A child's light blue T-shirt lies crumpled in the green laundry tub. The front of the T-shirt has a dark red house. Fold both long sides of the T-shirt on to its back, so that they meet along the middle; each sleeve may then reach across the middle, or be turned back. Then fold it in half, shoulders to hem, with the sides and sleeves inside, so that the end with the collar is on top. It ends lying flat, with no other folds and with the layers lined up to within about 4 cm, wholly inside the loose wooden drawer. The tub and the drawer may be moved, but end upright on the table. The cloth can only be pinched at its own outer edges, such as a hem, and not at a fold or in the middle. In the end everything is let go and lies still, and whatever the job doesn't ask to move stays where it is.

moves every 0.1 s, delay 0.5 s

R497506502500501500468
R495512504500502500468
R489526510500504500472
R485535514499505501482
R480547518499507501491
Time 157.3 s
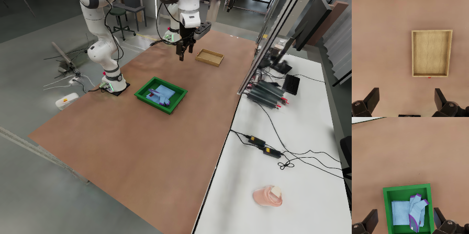C553 R519601432507600502443506418087e406548483 L633607649492599506453501412086e539550708

R479552519499508501500
R477554519499508501500
R477553519499508501500
R478552520499508500500
R477553519499508500500
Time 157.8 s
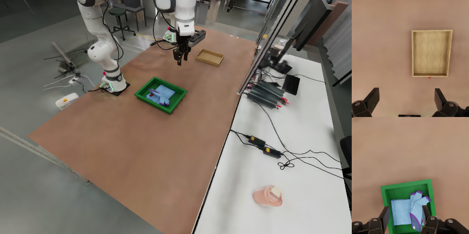C553 R513615438505600502437505423055e400547486 L633607649492599506453501412086e539550708

R478554519499508501500
R478553519499509501500
R479552519499509501500
R478553520500508501500
R480547518500507501500
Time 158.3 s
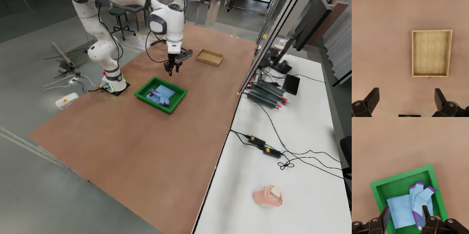C553 R501643448503600501426503433055e392545489 L633607649492599506453501412086e539550708

R484541515500506500500
R490527510500504500500
R493518507500503500500
R499506503
R500502502
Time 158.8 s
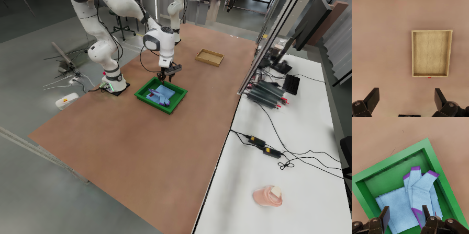C553 R490670458500600501416500445055e391545491 L633607649492599506453501412086e539550708

hold
hold
hold
R500505501495501501483
R500509501490501503483
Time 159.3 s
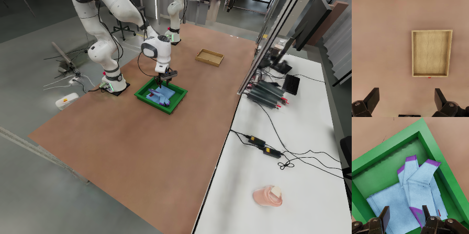C553 R486679461500600500414500449055e394545490 L633607649492599506453501412086e539550708

R501520502479502507487
R501527501472503510500
R502532500467503511500
R503531499467504511500
R503526494475503508500
R502523492484502505500
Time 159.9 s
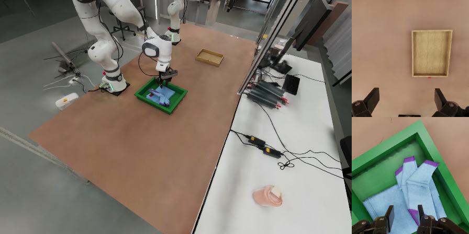C553 R486682462495599487413489451038e400547490 L633607649492599506453501412086e539550708

R499514489494501501500
R498508490
R500502497500499500463
R500501498500499500463
R501500500500500500466
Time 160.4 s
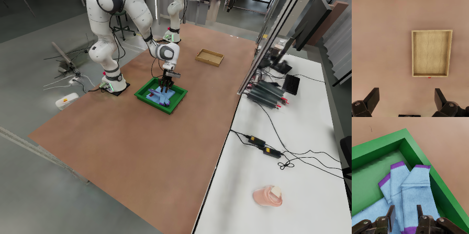C553 R486697462477581445416455469038e420553489 L633607649492599506453501412086e539550708

R501500499500500500476
R500500499500500500486
R499501499500500500488
R500501499500500500488
R500500500500500500488
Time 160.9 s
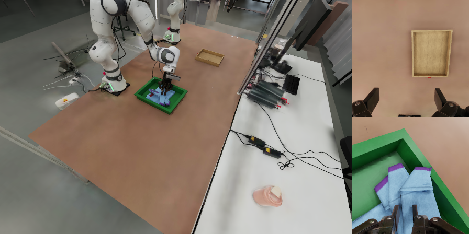C553 R485699459477580444416454469014e424555488 L633607649492599506453501412086e539550708

hold
hold
hold
hold
hold
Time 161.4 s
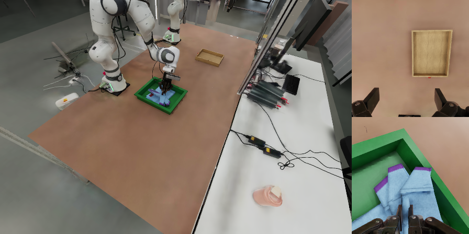C553 R485699459477580444416454469012e422554489 L633607649492599506453501412086e539550708

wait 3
R500494501
R500487502
R500471505501500498490
R498460507501500497490
R497449509502500496490
R496445510502500497490
R497443511502500497490
R497443510502499497490
R497442512503492496490
R497441513504487496490
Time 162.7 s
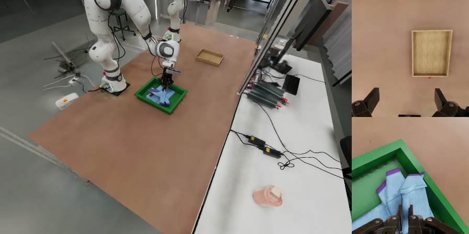C553 R486684462481581445415459469012e411550492 L633607649492599506453501412086e539550708

R496439516504478496490
R497438517504472496490
R498438518505468496490
R496438518506466496490
R498438519507465497490
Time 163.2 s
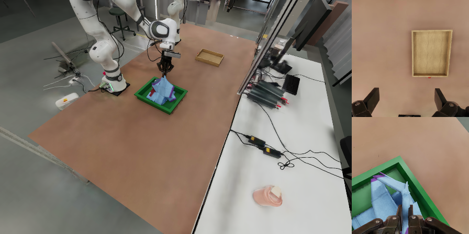C553 R486654467493585447416467457012e383546497 L633607649492599506453501412086e539550708

R498438518508465498490
R498438519508465500490
R498437520507465500490
R498437521507465501490
R498437520507465502490
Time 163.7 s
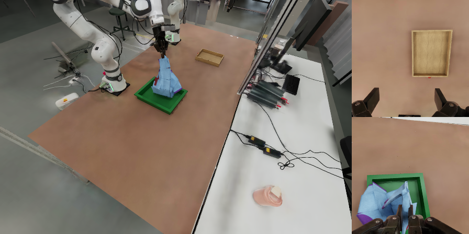C553 R486621476528587460453477415012e351552494 L633607649492599506453501412086e539550708

R498436519508465503490
R499435520507465504490
R499443518506469504490
R499449515505473504490
R499465510504481502490
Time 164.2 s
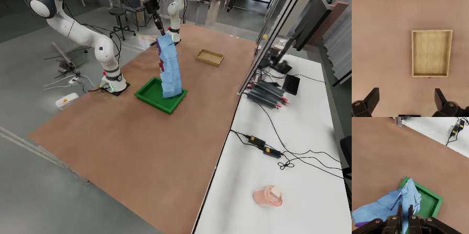C553 R486588487543590496515488402012e343558478 L633607649492599506453501412086e539550708

R498476506503488502490
R499490503501494501490
R499497502
hold
hold
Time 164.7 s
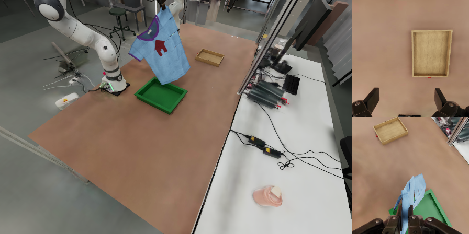C553 R486561495534591525562499422012e355554468 L633607649492599506453501412086e539550708

hold
hold
hold
hold
hold
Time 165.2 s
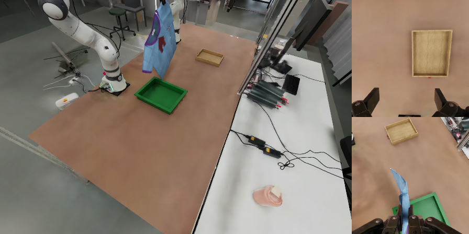C553 R486559495531591527566500425012e359553467 L633607649492599506453501412086e539550708

hold
hold
hold
hold
hold
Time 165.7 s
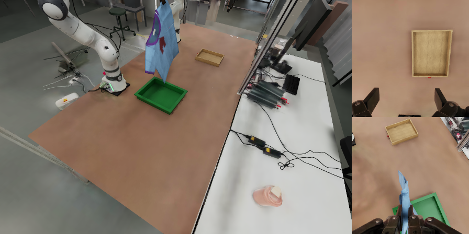C553 R486559496531591528566500425012e359553467 L633607649492599506453501412086e539550708

hold
hold
hold
hold
hold
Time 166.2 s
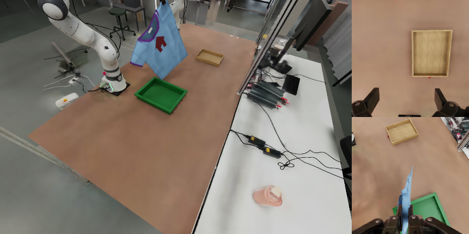C553 R486559496531591528566500425012e359553467 L633607649492599506453501412086e539550708

hold
hold
hold
hold
hold
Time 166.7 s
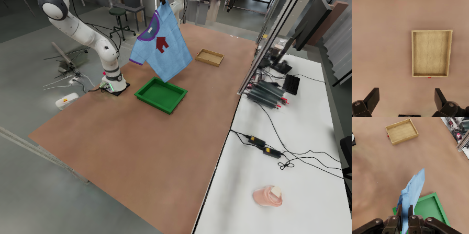C553 R486559496531591528566500425012e359553467 L633607649492599506453501412086e539550708

hold
hold
hold
hold
hold
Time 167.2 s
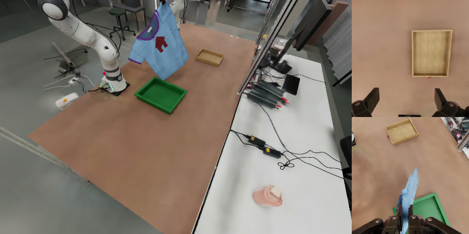C553 R486559496531591528566500425012e359553467 L633607649492599506453501412086e539550708

hold
hold
hold
hold
hold
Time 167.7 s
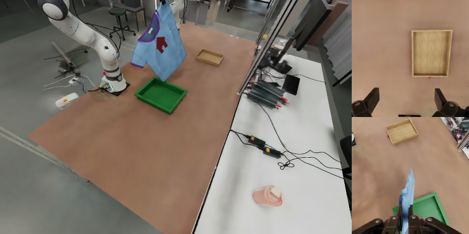C553 R486559496531591528566500425012e359553467 L633607649492599506453501412086e539550708

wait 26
R497500507
R494500514
R486501529500499500490
R482501538500498500490
R476502551500497499490
R474502557500497499490
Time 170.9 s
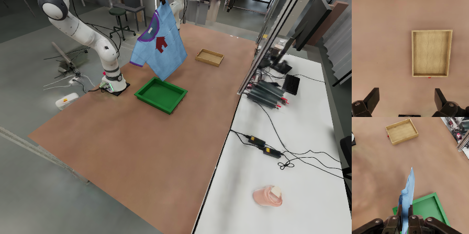C553 R486559496531591528566500425012e359553467 L633607649492599506453501412086e539550708

R471502560500497500490
R472502558500497500490
R473501558501496500490
R473502559501496500490
R472501559501497500490
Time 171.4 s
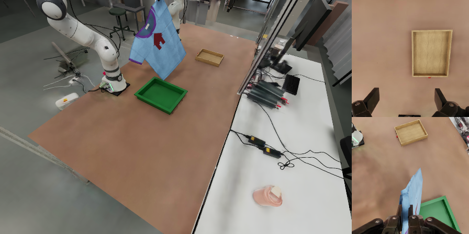C553 R475559518530591529570500428012e355554468 L633607649492599506453501412086e539550708

R473501559500497500490
R474501559500497500490
R474501560500496500490
R474500560501496500490
R473500560501497500490
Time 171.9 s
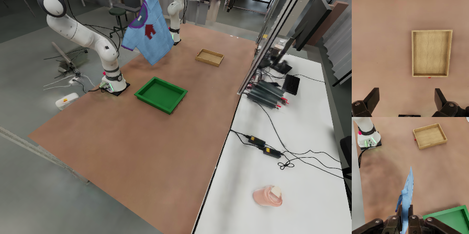C553 R460560549528591531574500433012e353554471 L633607649492599506453501412086e539550708

R473499559500497500490
R472500560500497500490
R473502560500497500490
R474504560501497500490
R474508560500497500490
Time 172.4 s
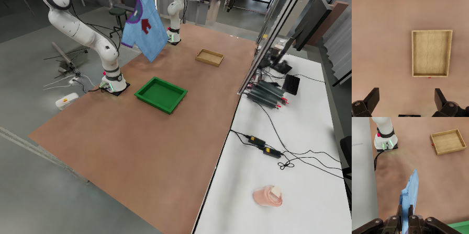C553 R446562580526591533579500439012e356551477 L633607649492599506453501412086e539550708

R474511559
R474516559500498500490
R474518560
R479518552500499499490
R484517545500499499490
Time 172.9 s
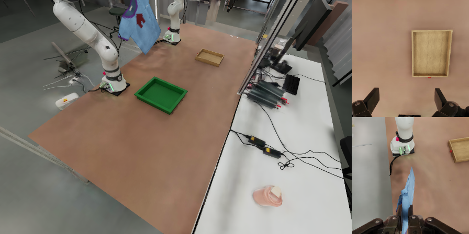C553 R432564611523591535583500444012e364548489 L633607649492599506453501412086e539550708

R495515528
R503515516
R515514499
R520515491
R527516483500500500490
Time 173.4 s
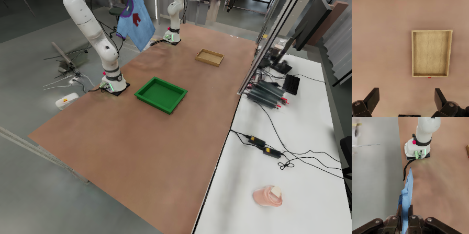C553 R419575639522591535584500446012e374546501 L633607649492599506453501412086e539550708

R529516482
R530518481499500501490
R531519481499501501490
R532523481499502502490
R532526481
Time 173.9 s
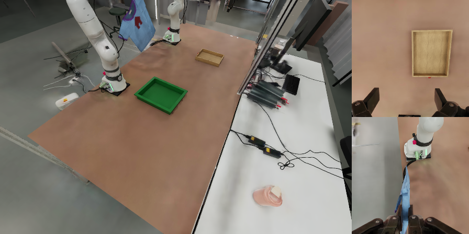C553 R427583638523591535584500446012e377546503 L633607649492599506453501412086e539550708

R534531479499501502490
R534532478499502502490
R535534478498502502490
R536535480498502502490
R538539479498503502490
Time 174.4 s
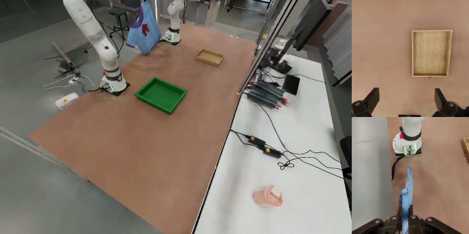C553 R445596627521592532583501444012e376545500 L633607649492599506453501412086e539550708

R540541478498503502490
R540544477497503503490
R541545477497503503490
R543545477497504503490
R543546476497504502490
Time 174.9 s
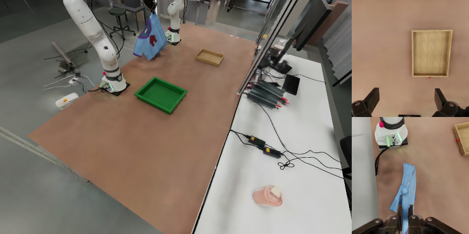C553 R462613616519594527580502439012e380545501 L633607649492599506453501412086e539550708

R542546477496503503490
R542545477497503503490
R545544476498503504490
R545543475499503504490
R545542476500503506490
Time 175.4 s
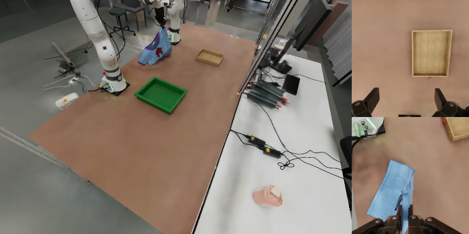C553 R483638602515597520575503433012e392546505 L633607649492599506453501412086e539550708

R546541476502503507490
R546541476503503508490
R547541475503502508490
R546541476502502508490
R546540477503503508490
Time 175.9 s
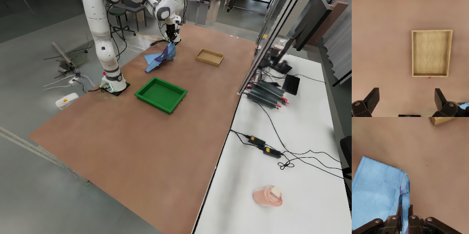C553 R505661588508598516570506428012e412552509 L633607649492599506453501412086e539550708

R546540476503503509490
R546540475504502510490
R544537477505501510490
R541534480505501510490
R530524487504501508490
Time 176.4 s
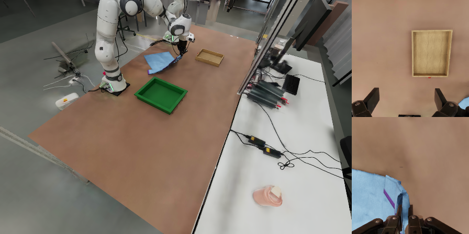C553 R528683573495598521563519425012e436566509 L633607649492599506453501412086e539550708

R522516492502500506490
R510506498501500502529
R504502500500500501529
R500501500500500500527
R499501501499499500518
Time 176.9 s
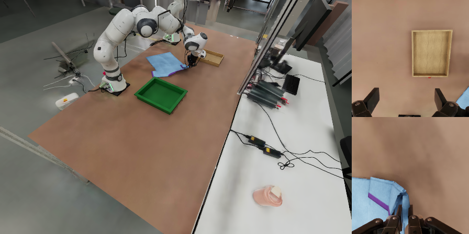C553 R548702560480593530555536425012e455588506 L633607649492599506453501412086e539550708

R499501500499499500508
hold
hold
hold
hold
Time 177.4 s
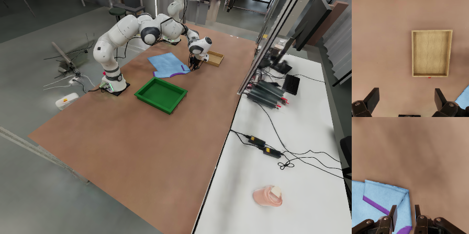C553 R551704559478592531554538425040e459596505 L633607649492599506453501412086e539550708

hold
hold
hold
hold
hold
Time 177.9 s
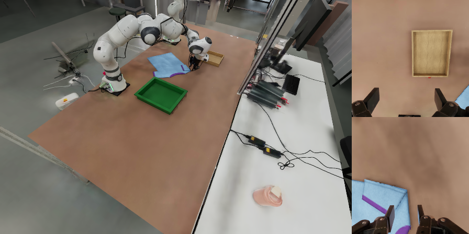C553 R551704560478593530554538425040e459596506 L633607649492599506453501412086e539550708

R501493499498500498500
R501485497496500496500
R493471497493499494530
R484464498491497493530
R470458502491494493527
R460457506493492493517
R450458509495492494508
R447459510496491495500
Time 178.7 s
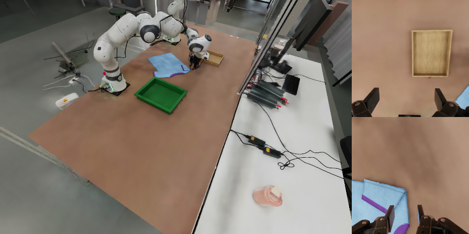C553 R551698559482595525557531424043e455589507 L633607649492599506453501412086e539550708

R445460512497490496500
R447459512497490496500
R447459511497491496500
R446459511497490496500
R446460512497490496500
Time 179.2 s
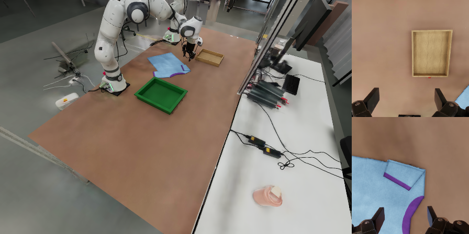C553 R531675563490599511570515430070e436566508 L633607649492599506453501412086e539550708

R446460511496490496500
R453464510497492496500
R459469509498493497500
R473481505499495499500
R481488503499496500500
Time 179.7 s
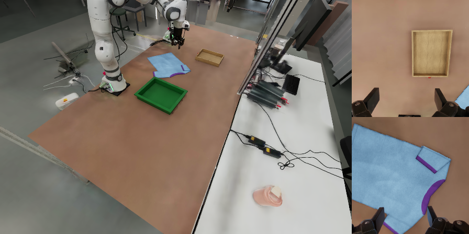C553 R504653571495600505583507444070e411551506 L633607649492599506453501412086e539550708

R492496501
R497500500
R499501500
hold
hold
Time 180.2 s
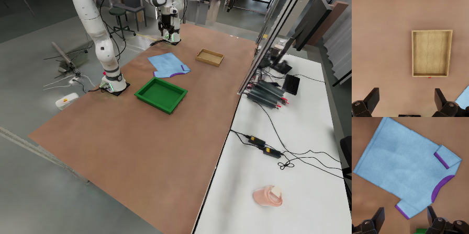C553 R486639575500600500589500455070e394546504 L633607649492599506453501412086e539550708

hold
R497508499500497500470
R495514498500494499470
R489529496500488499474
R485538495500483499484
R481550494500478500494
R480556494501474500500
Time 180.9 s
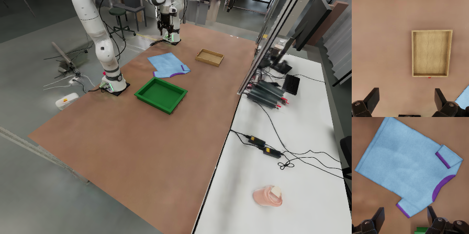C553 R486639575499600500590501456066e392546504 L633607649492599506453501412086e539550708

R479559493501473500500
R479559493501474499500
R479557494501474499500
R480557494501474499500
R483551494500477500500
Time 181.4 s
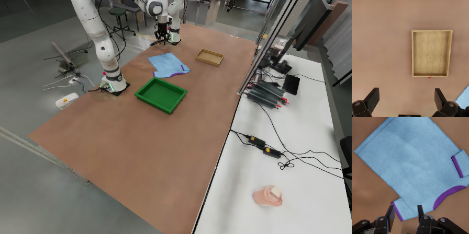C553 R478660573499600499599500490040e393546504 L633607649492599506453501412086e539550708

R486545495500480500500
R491529498500486499500
R493520499501491499500
R497508499500496499500
R499502500
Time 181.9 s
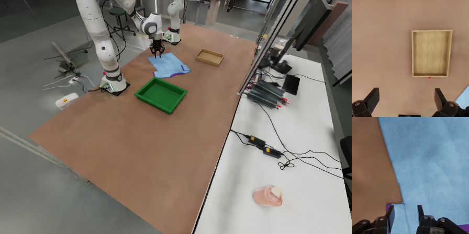C553 R467690569500600500593500536040e399547507 L633607649492599506453501412086e539550708

hold
hold
hold
hold
R500505500500499500500
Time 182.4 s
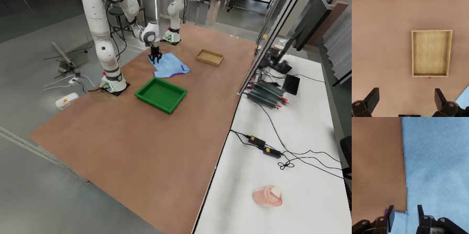C553 R464699569500600500587499549040e406549510 L633607649492599506453501412086e539550708

R500510500
R501522502500499501500
R502530503500498501500
R503531503
R503526502
R502516501
R500511501
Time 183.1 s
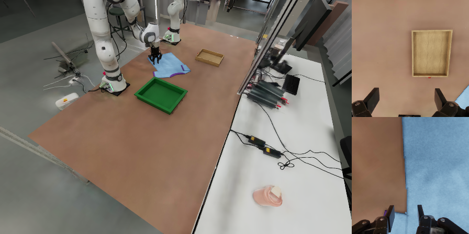C553 R463703569500600500586500551040e410551511 L633607649492599506453501412086e539550708

R501505501500500500460
R501502501500500500460
R501500501500500500464
R499501500500500500474
R500501500500500500483
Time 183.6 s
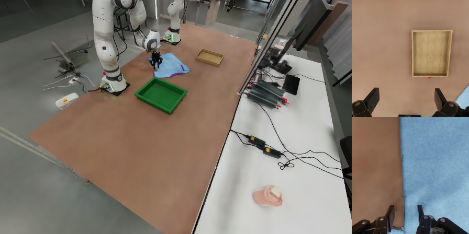C553 R464714569499600500586501552040e419556516 L633607649492599506453501412086e539550708

R502501501500500500488
R501500500500500500488
R500500499500500500488
hold
hold
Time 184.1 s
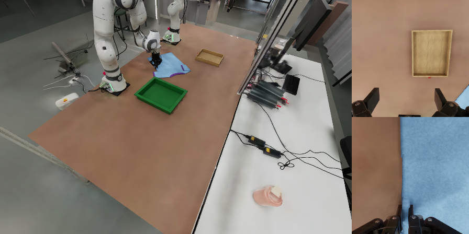C553 R464714570499600500586501552012e420556516 L633607649492599506453501412086e539550708

hold
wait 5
R502492501498500502490
R504483503497500503490
R511465509495500507490
R515455514494500510490
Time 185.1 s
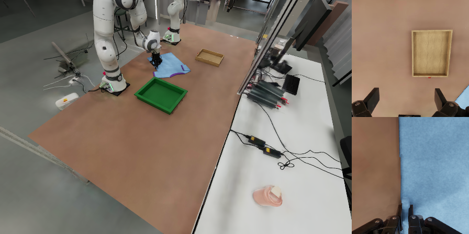C553 R464714569499600500586501552012e420556516 L633607649492599506453501412086e539550708

R523455518492500514490
R528461521492500515490
R534475525491500516490
R539482528491500516490
R538498527489500516490
R523504518493500511490
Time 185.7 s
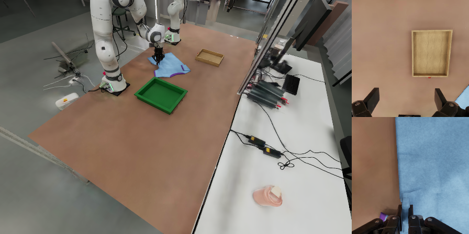C553 R470698573487599490585516551012e420557515 L633607649492599506453501412086e539550708

R519510517493500510490
R513503511495499506490
R517515513493499509490
R516532512493500511490
R512528510495500509528
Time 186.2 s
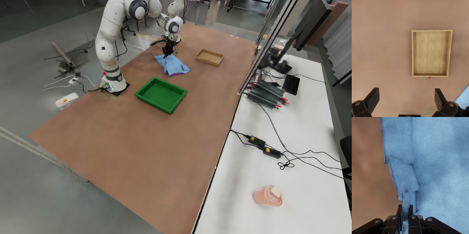C553 R487694583461589476576546546012e438574523 L633607649492599506453501412086e539550708

R509515508498500504528
R503496505500500500527
R499493502499500500518
R499499501500500500509
R499500502
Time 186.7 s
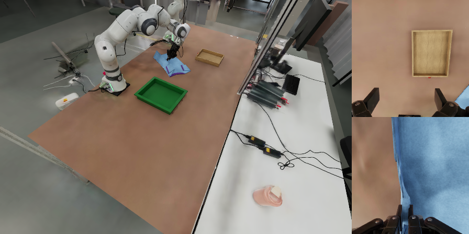C553 R494706587447578468567562540013e449596532 L633607649492599506453501412086e539550708

R500499503
R499498502
R499499502
hold
hold
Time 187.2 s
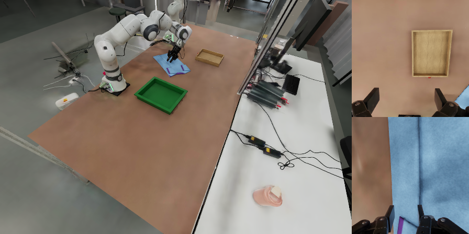C553 R495705588447579468567562540040e451604535 L633607649492599506453501412086e539550708

hold
hold
R502493501501500497500
R504485502503500494500
R514478502507502488500
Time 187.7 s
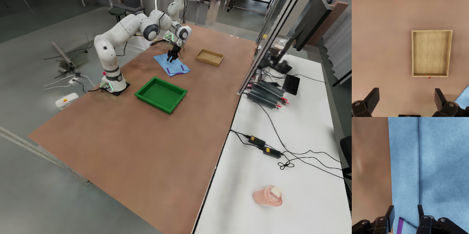C553 R494705588447579468567562541040e450601534 L633607649492599506453501412086e539550708

R523477501510503483500
R539487498513506478500
R548494497514508474500
R551505496512509476500
R548511495510509479500
R535511499506506485500
R524507499504504489500
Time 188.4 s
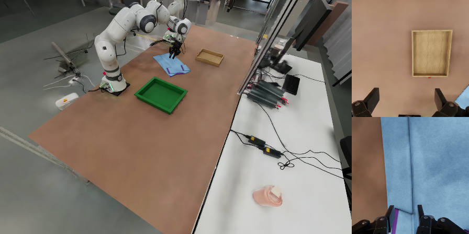C553 R505694590467593481582538543040e447587528 L633607649492599506453501412086e539550708

R508502499501501496500
R503499500
hold
hold
hold
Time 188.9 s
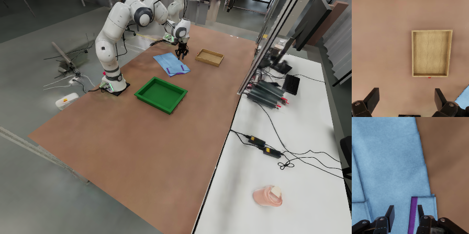C553 R527697588498600499594502534040e444577521 L633607649492599506453501412086e539550708

hold
R502506498500502499500
R503511495500504499500
R506523490500506499500
R508530487500508499500
R507531489500506499500
R505528493501504499500
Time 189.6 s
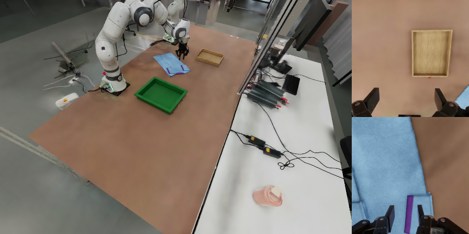C553 R527697588499600499594501533040e444578521 L633607649492599506453501412086e539550708

R502518498
R502512499
R501505500499500500460
R501501500499500500460
R500501500499500500464
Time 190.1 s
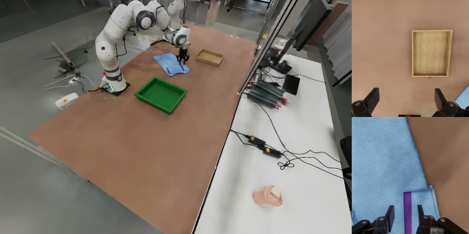C553 R530711583500600500597500523040e447582521 L633607649492599506453501412086e539550708

R499502499500500500474
R501502499500501500484
R501502499500501500488
R501502499500500500488
R501501499500500500488
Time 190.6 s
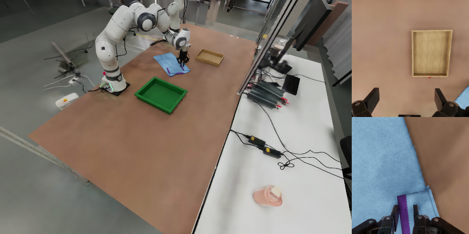C553 R530713583500600499597500523017e448584522 L633607649492599506453501412086e539550708

hold
hold
hold
hold
hold
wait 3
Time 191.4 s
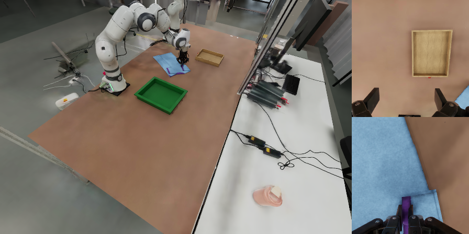C553 R530714583500600500597500522012e448584522 L633607649492599506453501412086e539550708

R504492503
R508484506
R512465509
R511452511
R496449502
R481455492
R463474480
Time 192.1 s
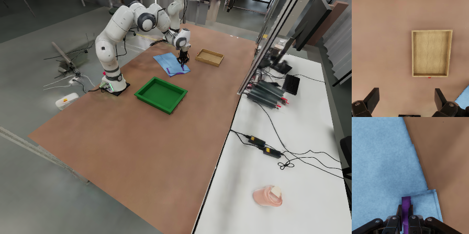C553 R532711583500600500598500522012e448583521 L633607649492599506453501412086e539550708

R454483475
R449500472
R450508472
R454519474
R457525476
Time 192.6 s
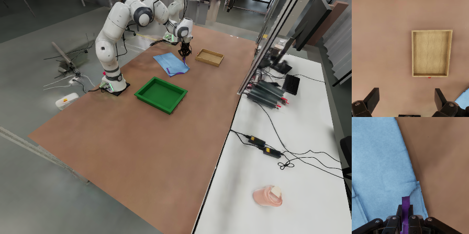C553 R530691581500600499598501522012e441574518 L633607649492599506453501412086e539550708

R464532481
R470535484
R483525490500499499528
R491515495500499499528
R498502500500500500528
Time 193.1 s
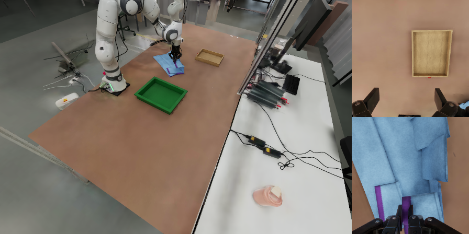C553 R506698567499600499597501522012e430561512 L633607649492599506453501412086e539550708

R497499500500500500518
R498498501500500500509
R498498501
R498498501
R498498501
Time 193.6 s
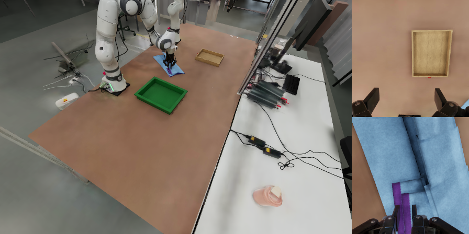C553 R497709562500600500597500523031e431561511 L633607649492599506453501412086e539550708

R498498500
hold
hold
hold
hold
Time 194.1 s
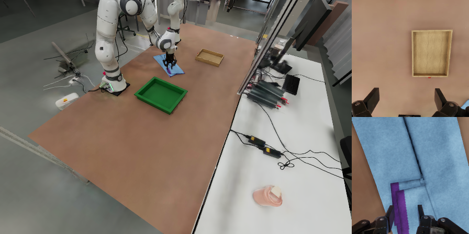C553 R497709563500600500597500523041e431561511 L633607649492599506453501412086e539550708

hold
hold
hold
hold
hold
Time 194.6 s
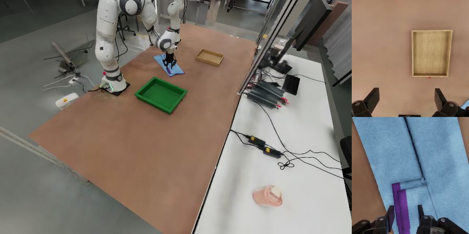C553 R497709562500600500597500523041e430561511 L633607649492599506453501412086e539550708

R500492500
R500484501
R498471494500505500540
R495464486500509500540
R490460470500516500540 L495505495500503500460
R485459461500522500534 L490509490500507500460
R481464450500528500525 L478520479500514499460
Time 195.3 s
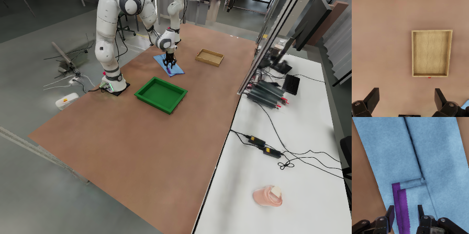C553 R497706563500600500597500523041e427559510 L633607649492599506453501412086e539550708

R480469445500532500515 L471526473499519499465
R480472441500533500506 L462535466499524498474
R481471442500533500500 L459539462499528498484
R480469443500533500500 L457541460499529499493
R480470443500533500500 L458540460499528499500
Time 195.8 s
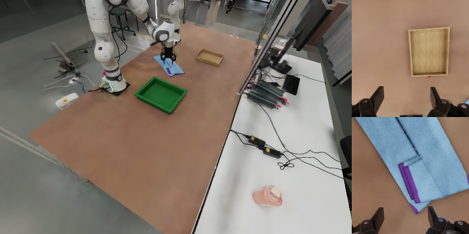C553 R492686547500600500599500488081e408550504 L629611645492599506444501417065e536549708

R480471442500533500500 L460539461499528499500
R481471442500533500500 L459539460499529499500
R481469443500533500500 L458540459498529499500
R481469443499532500500 L460540459498528499500
R480470442499532500500 L460540460499528500500
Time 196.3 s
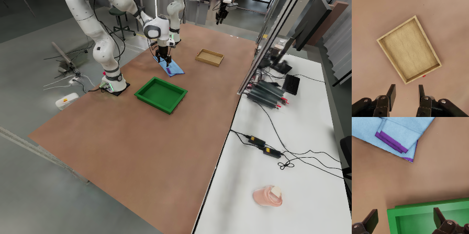C553 R481671517499600500573501432087e380545498 L607630624496600507411500455039e528547707

R481471442499533500500 L458539458499529500500
R481471442500533500500 L459539457499528500500
R482470442500533500500 L460540459498528500500
R484473448500529500500 L460539459499529500500
R485476455499525500500 L460539458499529500500
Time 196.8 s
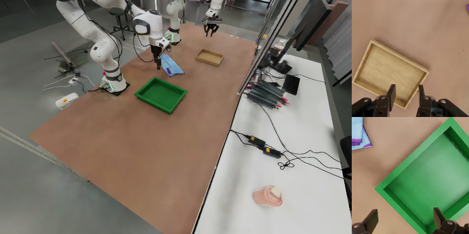C553 R471655487500600500519500402087e359549501 L584651603500600505400500507039e528549700

R491485471499517501500 L460539457499528501500
R494490480500511501500 L459539456499528501500
R498496491500505500500 L460539457499529501500
R500499496 L459538456499529500500
L464534461500525501500
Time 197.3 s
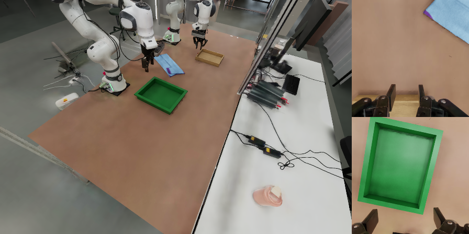C553 R461641459500600500463501407087e353552508 L561671582502600503418500558039e533556687

L470530466500521500500
L481519477500515500500
L487511485500510500500
L496503494500504500500
L500501497
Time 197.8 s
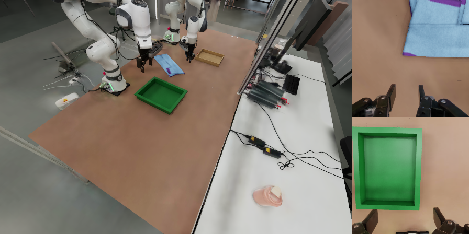C553 R459638455500600500454500411087e354552509 L538692561500600501458500591039e537570670

hold
hold
hold
L498505501500501500488
L496510501500501500488
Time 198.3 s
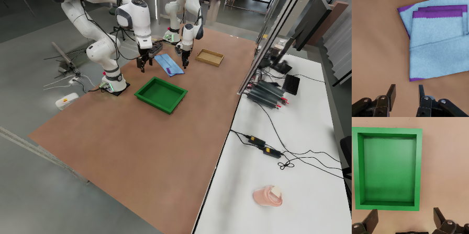C553 R460638454500600500454500411087e354552509 L532698553500600500472500596039e537579662

L493521502500501500490
L492529502500501499500
L493530501
L495527500
L500516499
L501510499
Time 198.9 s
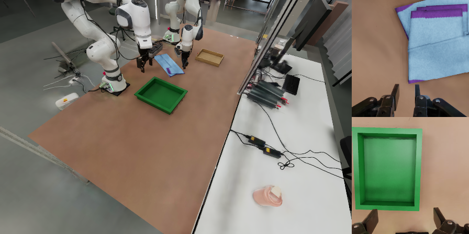C553 R460638454500600500454500411087e354552509 L531701554500600501473499596027e537580661

L501503499500501500473
L500501499500501500473
L501500499500500500475
L501500500500500500485
L500500500500500500488
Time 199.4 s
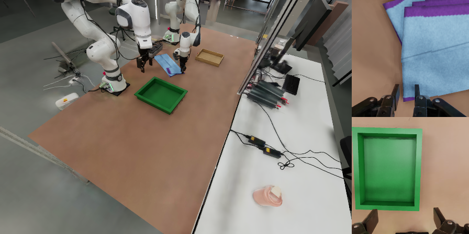C553 R460638454500600500454500411087e354552509 L528713555500600501474499597027e537585658

L500500500500500500488
L500500500500500500488
hold
hold
hold
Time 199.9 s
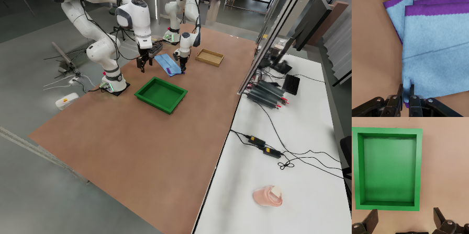C553 R460638454500600500454500411087e354552509 L529713555500600501474499597012e536584658

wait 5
L499493502501498499490
L497485505501496497490
L494468511502492494490
L492456516503489492490
L490444521505486491490
L489439523506484490490
L488438525506481491490
L487440526505479492490
L487442529504476495490
L486443531504474497490
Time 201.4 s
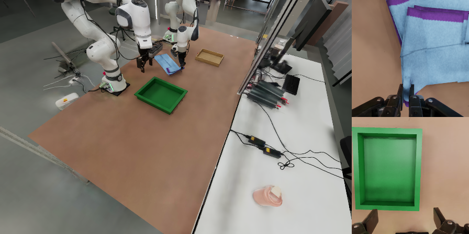C553 R460638454500600500454500411087e354552509 L526696560510599506459499591012e530575663

L484442532504473498490
L483442532503472498490
L483443532503472498490
L484444533503472499490
L489451530503468500490
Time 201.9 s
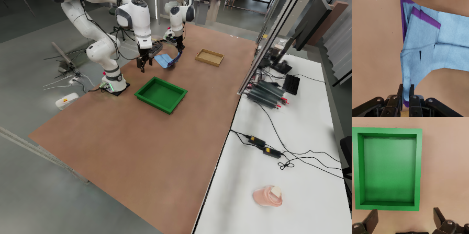C553 R460638454500600500454500411087e354552509 L519665574517596520426499567012e520561674

L493459528503464500490
L502473525502458500490
L506480522501454500490
L510487522500452501490
L512490522499451501490
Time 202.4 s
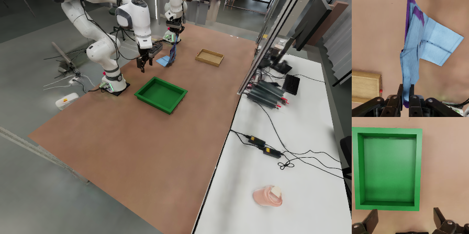C553 R460638454500600500454500411087e354552509 L511635591506595531402500519012e516553686

L516494528499461500490
L519495535499471500490
L523497545500485500490
L527499551499496501490
L531501558500507500490
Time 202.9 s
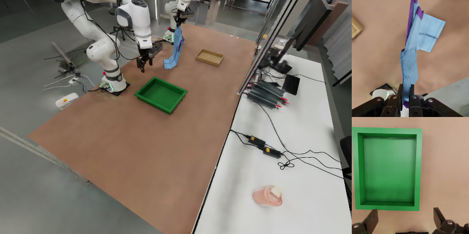C553 R460638454500600500454500411087e354552509 L515625602479594527421500438012e514548700

L533501559500513500490
L533501556500522499490
L533501552500528500490
L530501544500536499490
L528500539500542500490
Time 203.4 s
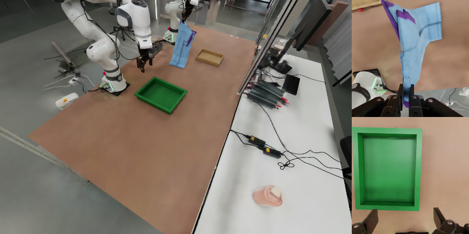C553 R460638454500600500454500411087e354552509 L529623625473594521436499423012e508544720

L528500530500547499490
L529501525500549499490
L535502513500544499490
L540502507500539499490
L550501494500527500490
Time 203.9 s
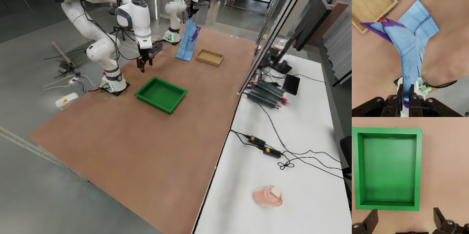C553 R460638454500600500454500411087e354552509 L545623650489594532404499471012e502545734

L554501486500518500490
L560500476500509500490
L563501471
L562502471500501499490
L561504472500502499490
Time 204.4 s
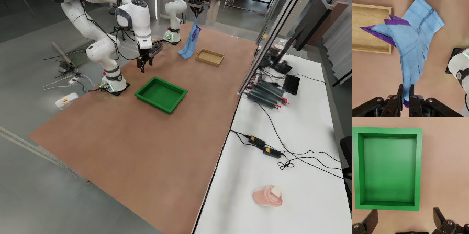C553 R460638454500600500454500411087e354552509 L565623655514594530410500543012e503546738

L558513474498503497490
L557519476496503496490
L555529478495505494490
L555533479494505493490
L554537479493505493490
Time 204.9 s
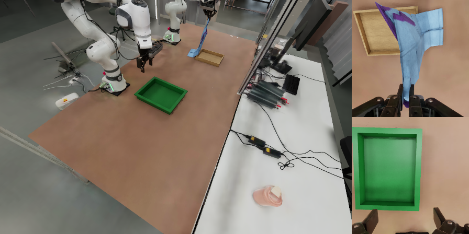C553 R460638454500600500454500411087e354552509 L596625642518594528414501551012e515544721

L554538480493505494490
L554538481494505494490
L552538480494505494490
L551540479494504495490
L552540481494504496490
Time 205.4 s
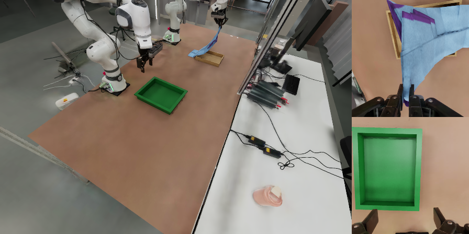C553 R460638454500600500454500411087e354552509 L624639629529594517419514557012e527548706

L552540481494504497490
L550540480493504497490
L548538480493504497490
L547536480494503498490
L545532481494503500490
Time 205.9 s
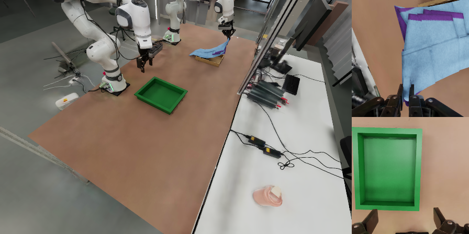C553 R460638454500600500454500411087e354552509 L651660620538592504426528561012e542557693

L544529481494503501490
L538526484495502501490
L534523485496502501490
L520513489
L511503495
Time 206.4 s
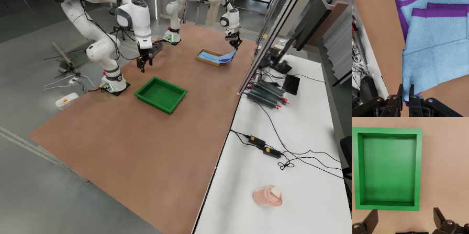C553 R460638454500600500454500411087e354552509 L675680610542591492431537562012e560575683

L493486506502498503490
L479476511505496504490
L465463520508494506490
L459459524510493506490
L455463527510492507490
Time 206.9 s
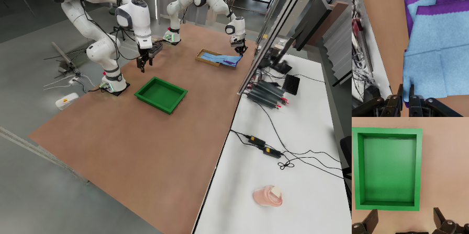C553 R460638454500600500454500411087e354552509 L689690605541590485432540562012e570589681

L456468527509492508490
L454476527509492509490
L454479527509491510490
L458483523508492509490
L463486519506493508490
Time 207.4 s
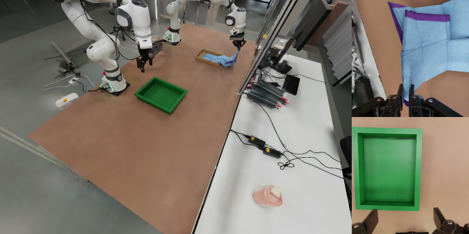C553 R460638454500600500454500411087e354552509 L673672614532595502423525559012e561576684

L475491514504495506490
L483494510503497504490
L493498503
L497500500
hold
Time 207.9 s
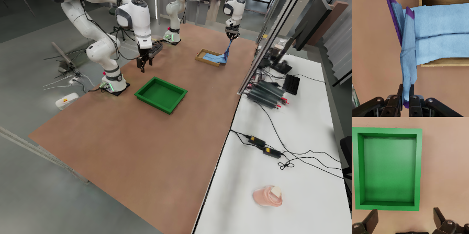C553 R460638454500600500454500411087e354552509 L651662626515597519413504549012e552565688

hold
hold
hold
hold
hold
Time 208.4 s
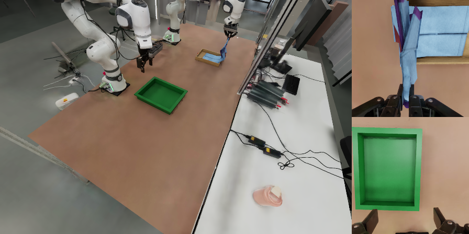C553 R460638454500600500454500411087e354552509 L647660629511597522412499547012e550563689

hold
hold
hold
hold
hold
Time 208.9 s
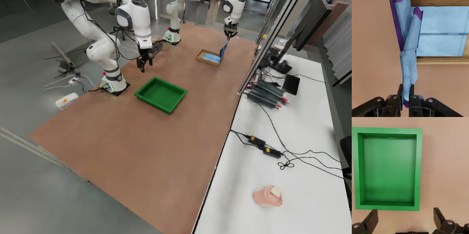C553 R460638454500600500454500411087e354552509 L647660629511597522412499547012e550563689

hold
hold
hold
hold
hold
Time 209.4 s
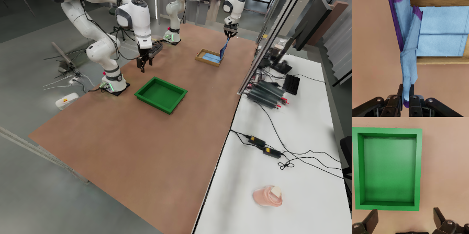C553 R460638454500600500454500411087e354552509 L647660629511597522412499547012e549562689

L493502504498500497490
L487503507497500494490
L472506516494502489490
L463507521493503485490
L456512525491503482490
L456515525491502481490
L460520522491502481490
L464523520492502482490
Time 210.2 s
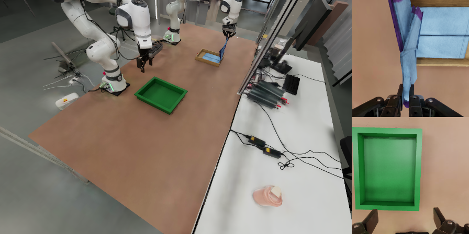C553 R460638454500600500454500411087e354552509 L642661631518597518412508547012e543557695

L478515512495501489490
L482514511496500491490
L489509507497500493490
L478518511496500492490
L486512508497499494490
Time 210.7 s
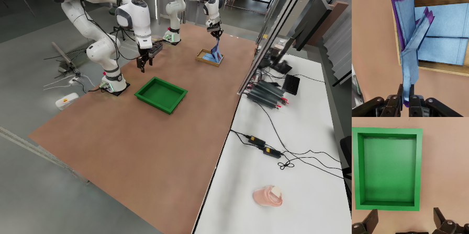C553 R460638454500600500454500411087e354552509 L621670642548588501422542546012e526546711

L479520511496499493490
L473528514495497493490
L469538517494496495490
L472539512494495498490
L482532508495495500490
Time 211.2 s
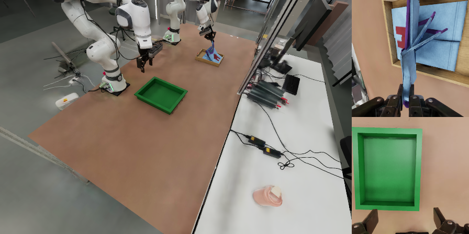C553 R460638454500600500454500411087e354552509 L612677647558581496428554543012e524545714

L486527507497496500490
L493514503498498500520
L498506501499499500520
L502499500499500500520
L501499500500500500512
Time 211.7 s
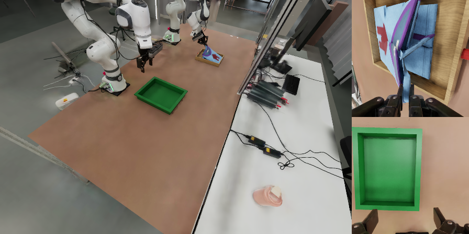C553 R460638454500600500454500411087e354552509 L598695654562578494427561531012e526546710

hold
hold
hold
hold
hold
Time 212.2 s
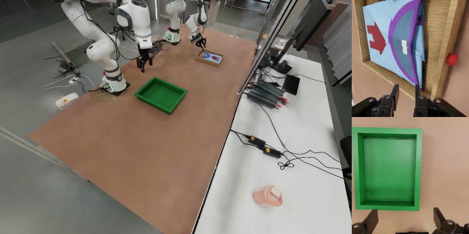C553 R460638454500600500454500411087e354552509 L596699655562578494426561529032e529548706

hold
hold
hold
L498492500
L496485501
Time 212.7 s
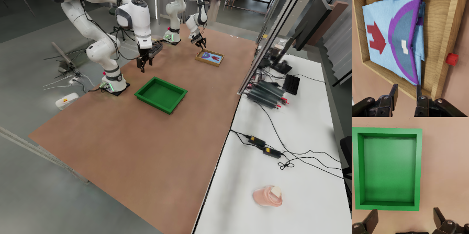C553 R460638454500600500454500411087e354552509 L596698655562578494426561529032e528547707

L497471499500501503540
L500464498501502507540
L514456493502503515540
L522455490504505521540
L534455481506507530534e498499514
L543450476506508533526e508501503
L540451475503509533517e511501498
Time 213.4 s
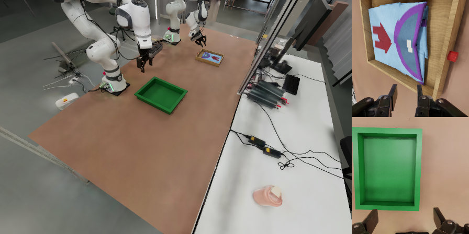C553 R460638454500600500454500411087e354552509 L595688654559580493424558530043e523545713

L540450472502511538508e520504484
L538450466501512543500e530507467
L532455464499512540500e532509461
L523461462497512535500e532511460
L510474468495509524500e522508471
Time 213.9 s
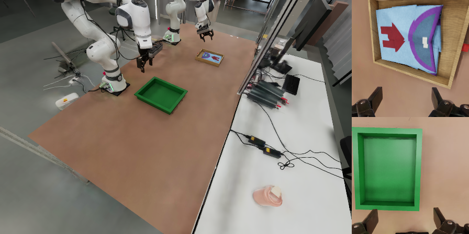C553 R460638454500600500454500411087e354552509 L606675651542591501415540535087e520544719

L505487482496505511500e511505485
L500501498
L499503502
L502499501
hold
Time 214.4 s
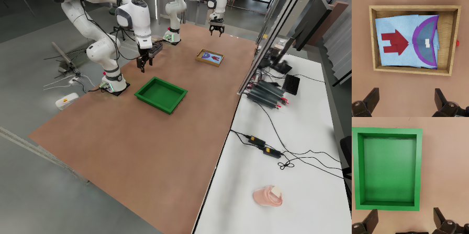C553 R460638454500600500454500411087e354552509 L618660642501600501411501546087e526546712

hold
hold
hold
hold
hold
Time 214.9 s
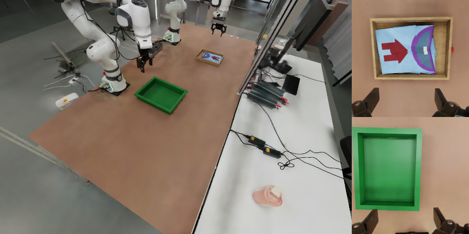C553 R460638454500600500454500411087e354552509 L618660641500600500412500547087e529547709

hold
hold
hold
hold
hold
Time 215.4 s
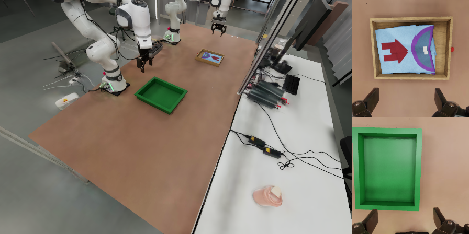C553 R460638454500600500454500411087e354552509 L618660641500600500411500547087e529547709

hold
hold
hold
hold
hold
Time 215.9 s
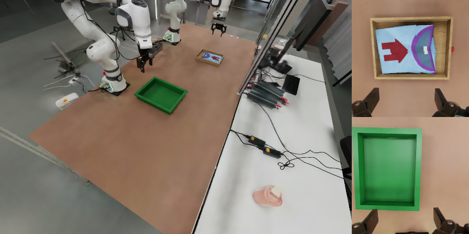C553 R460638454500600500454500411087e354552509 L618660641500600500411500547087e529547709

done
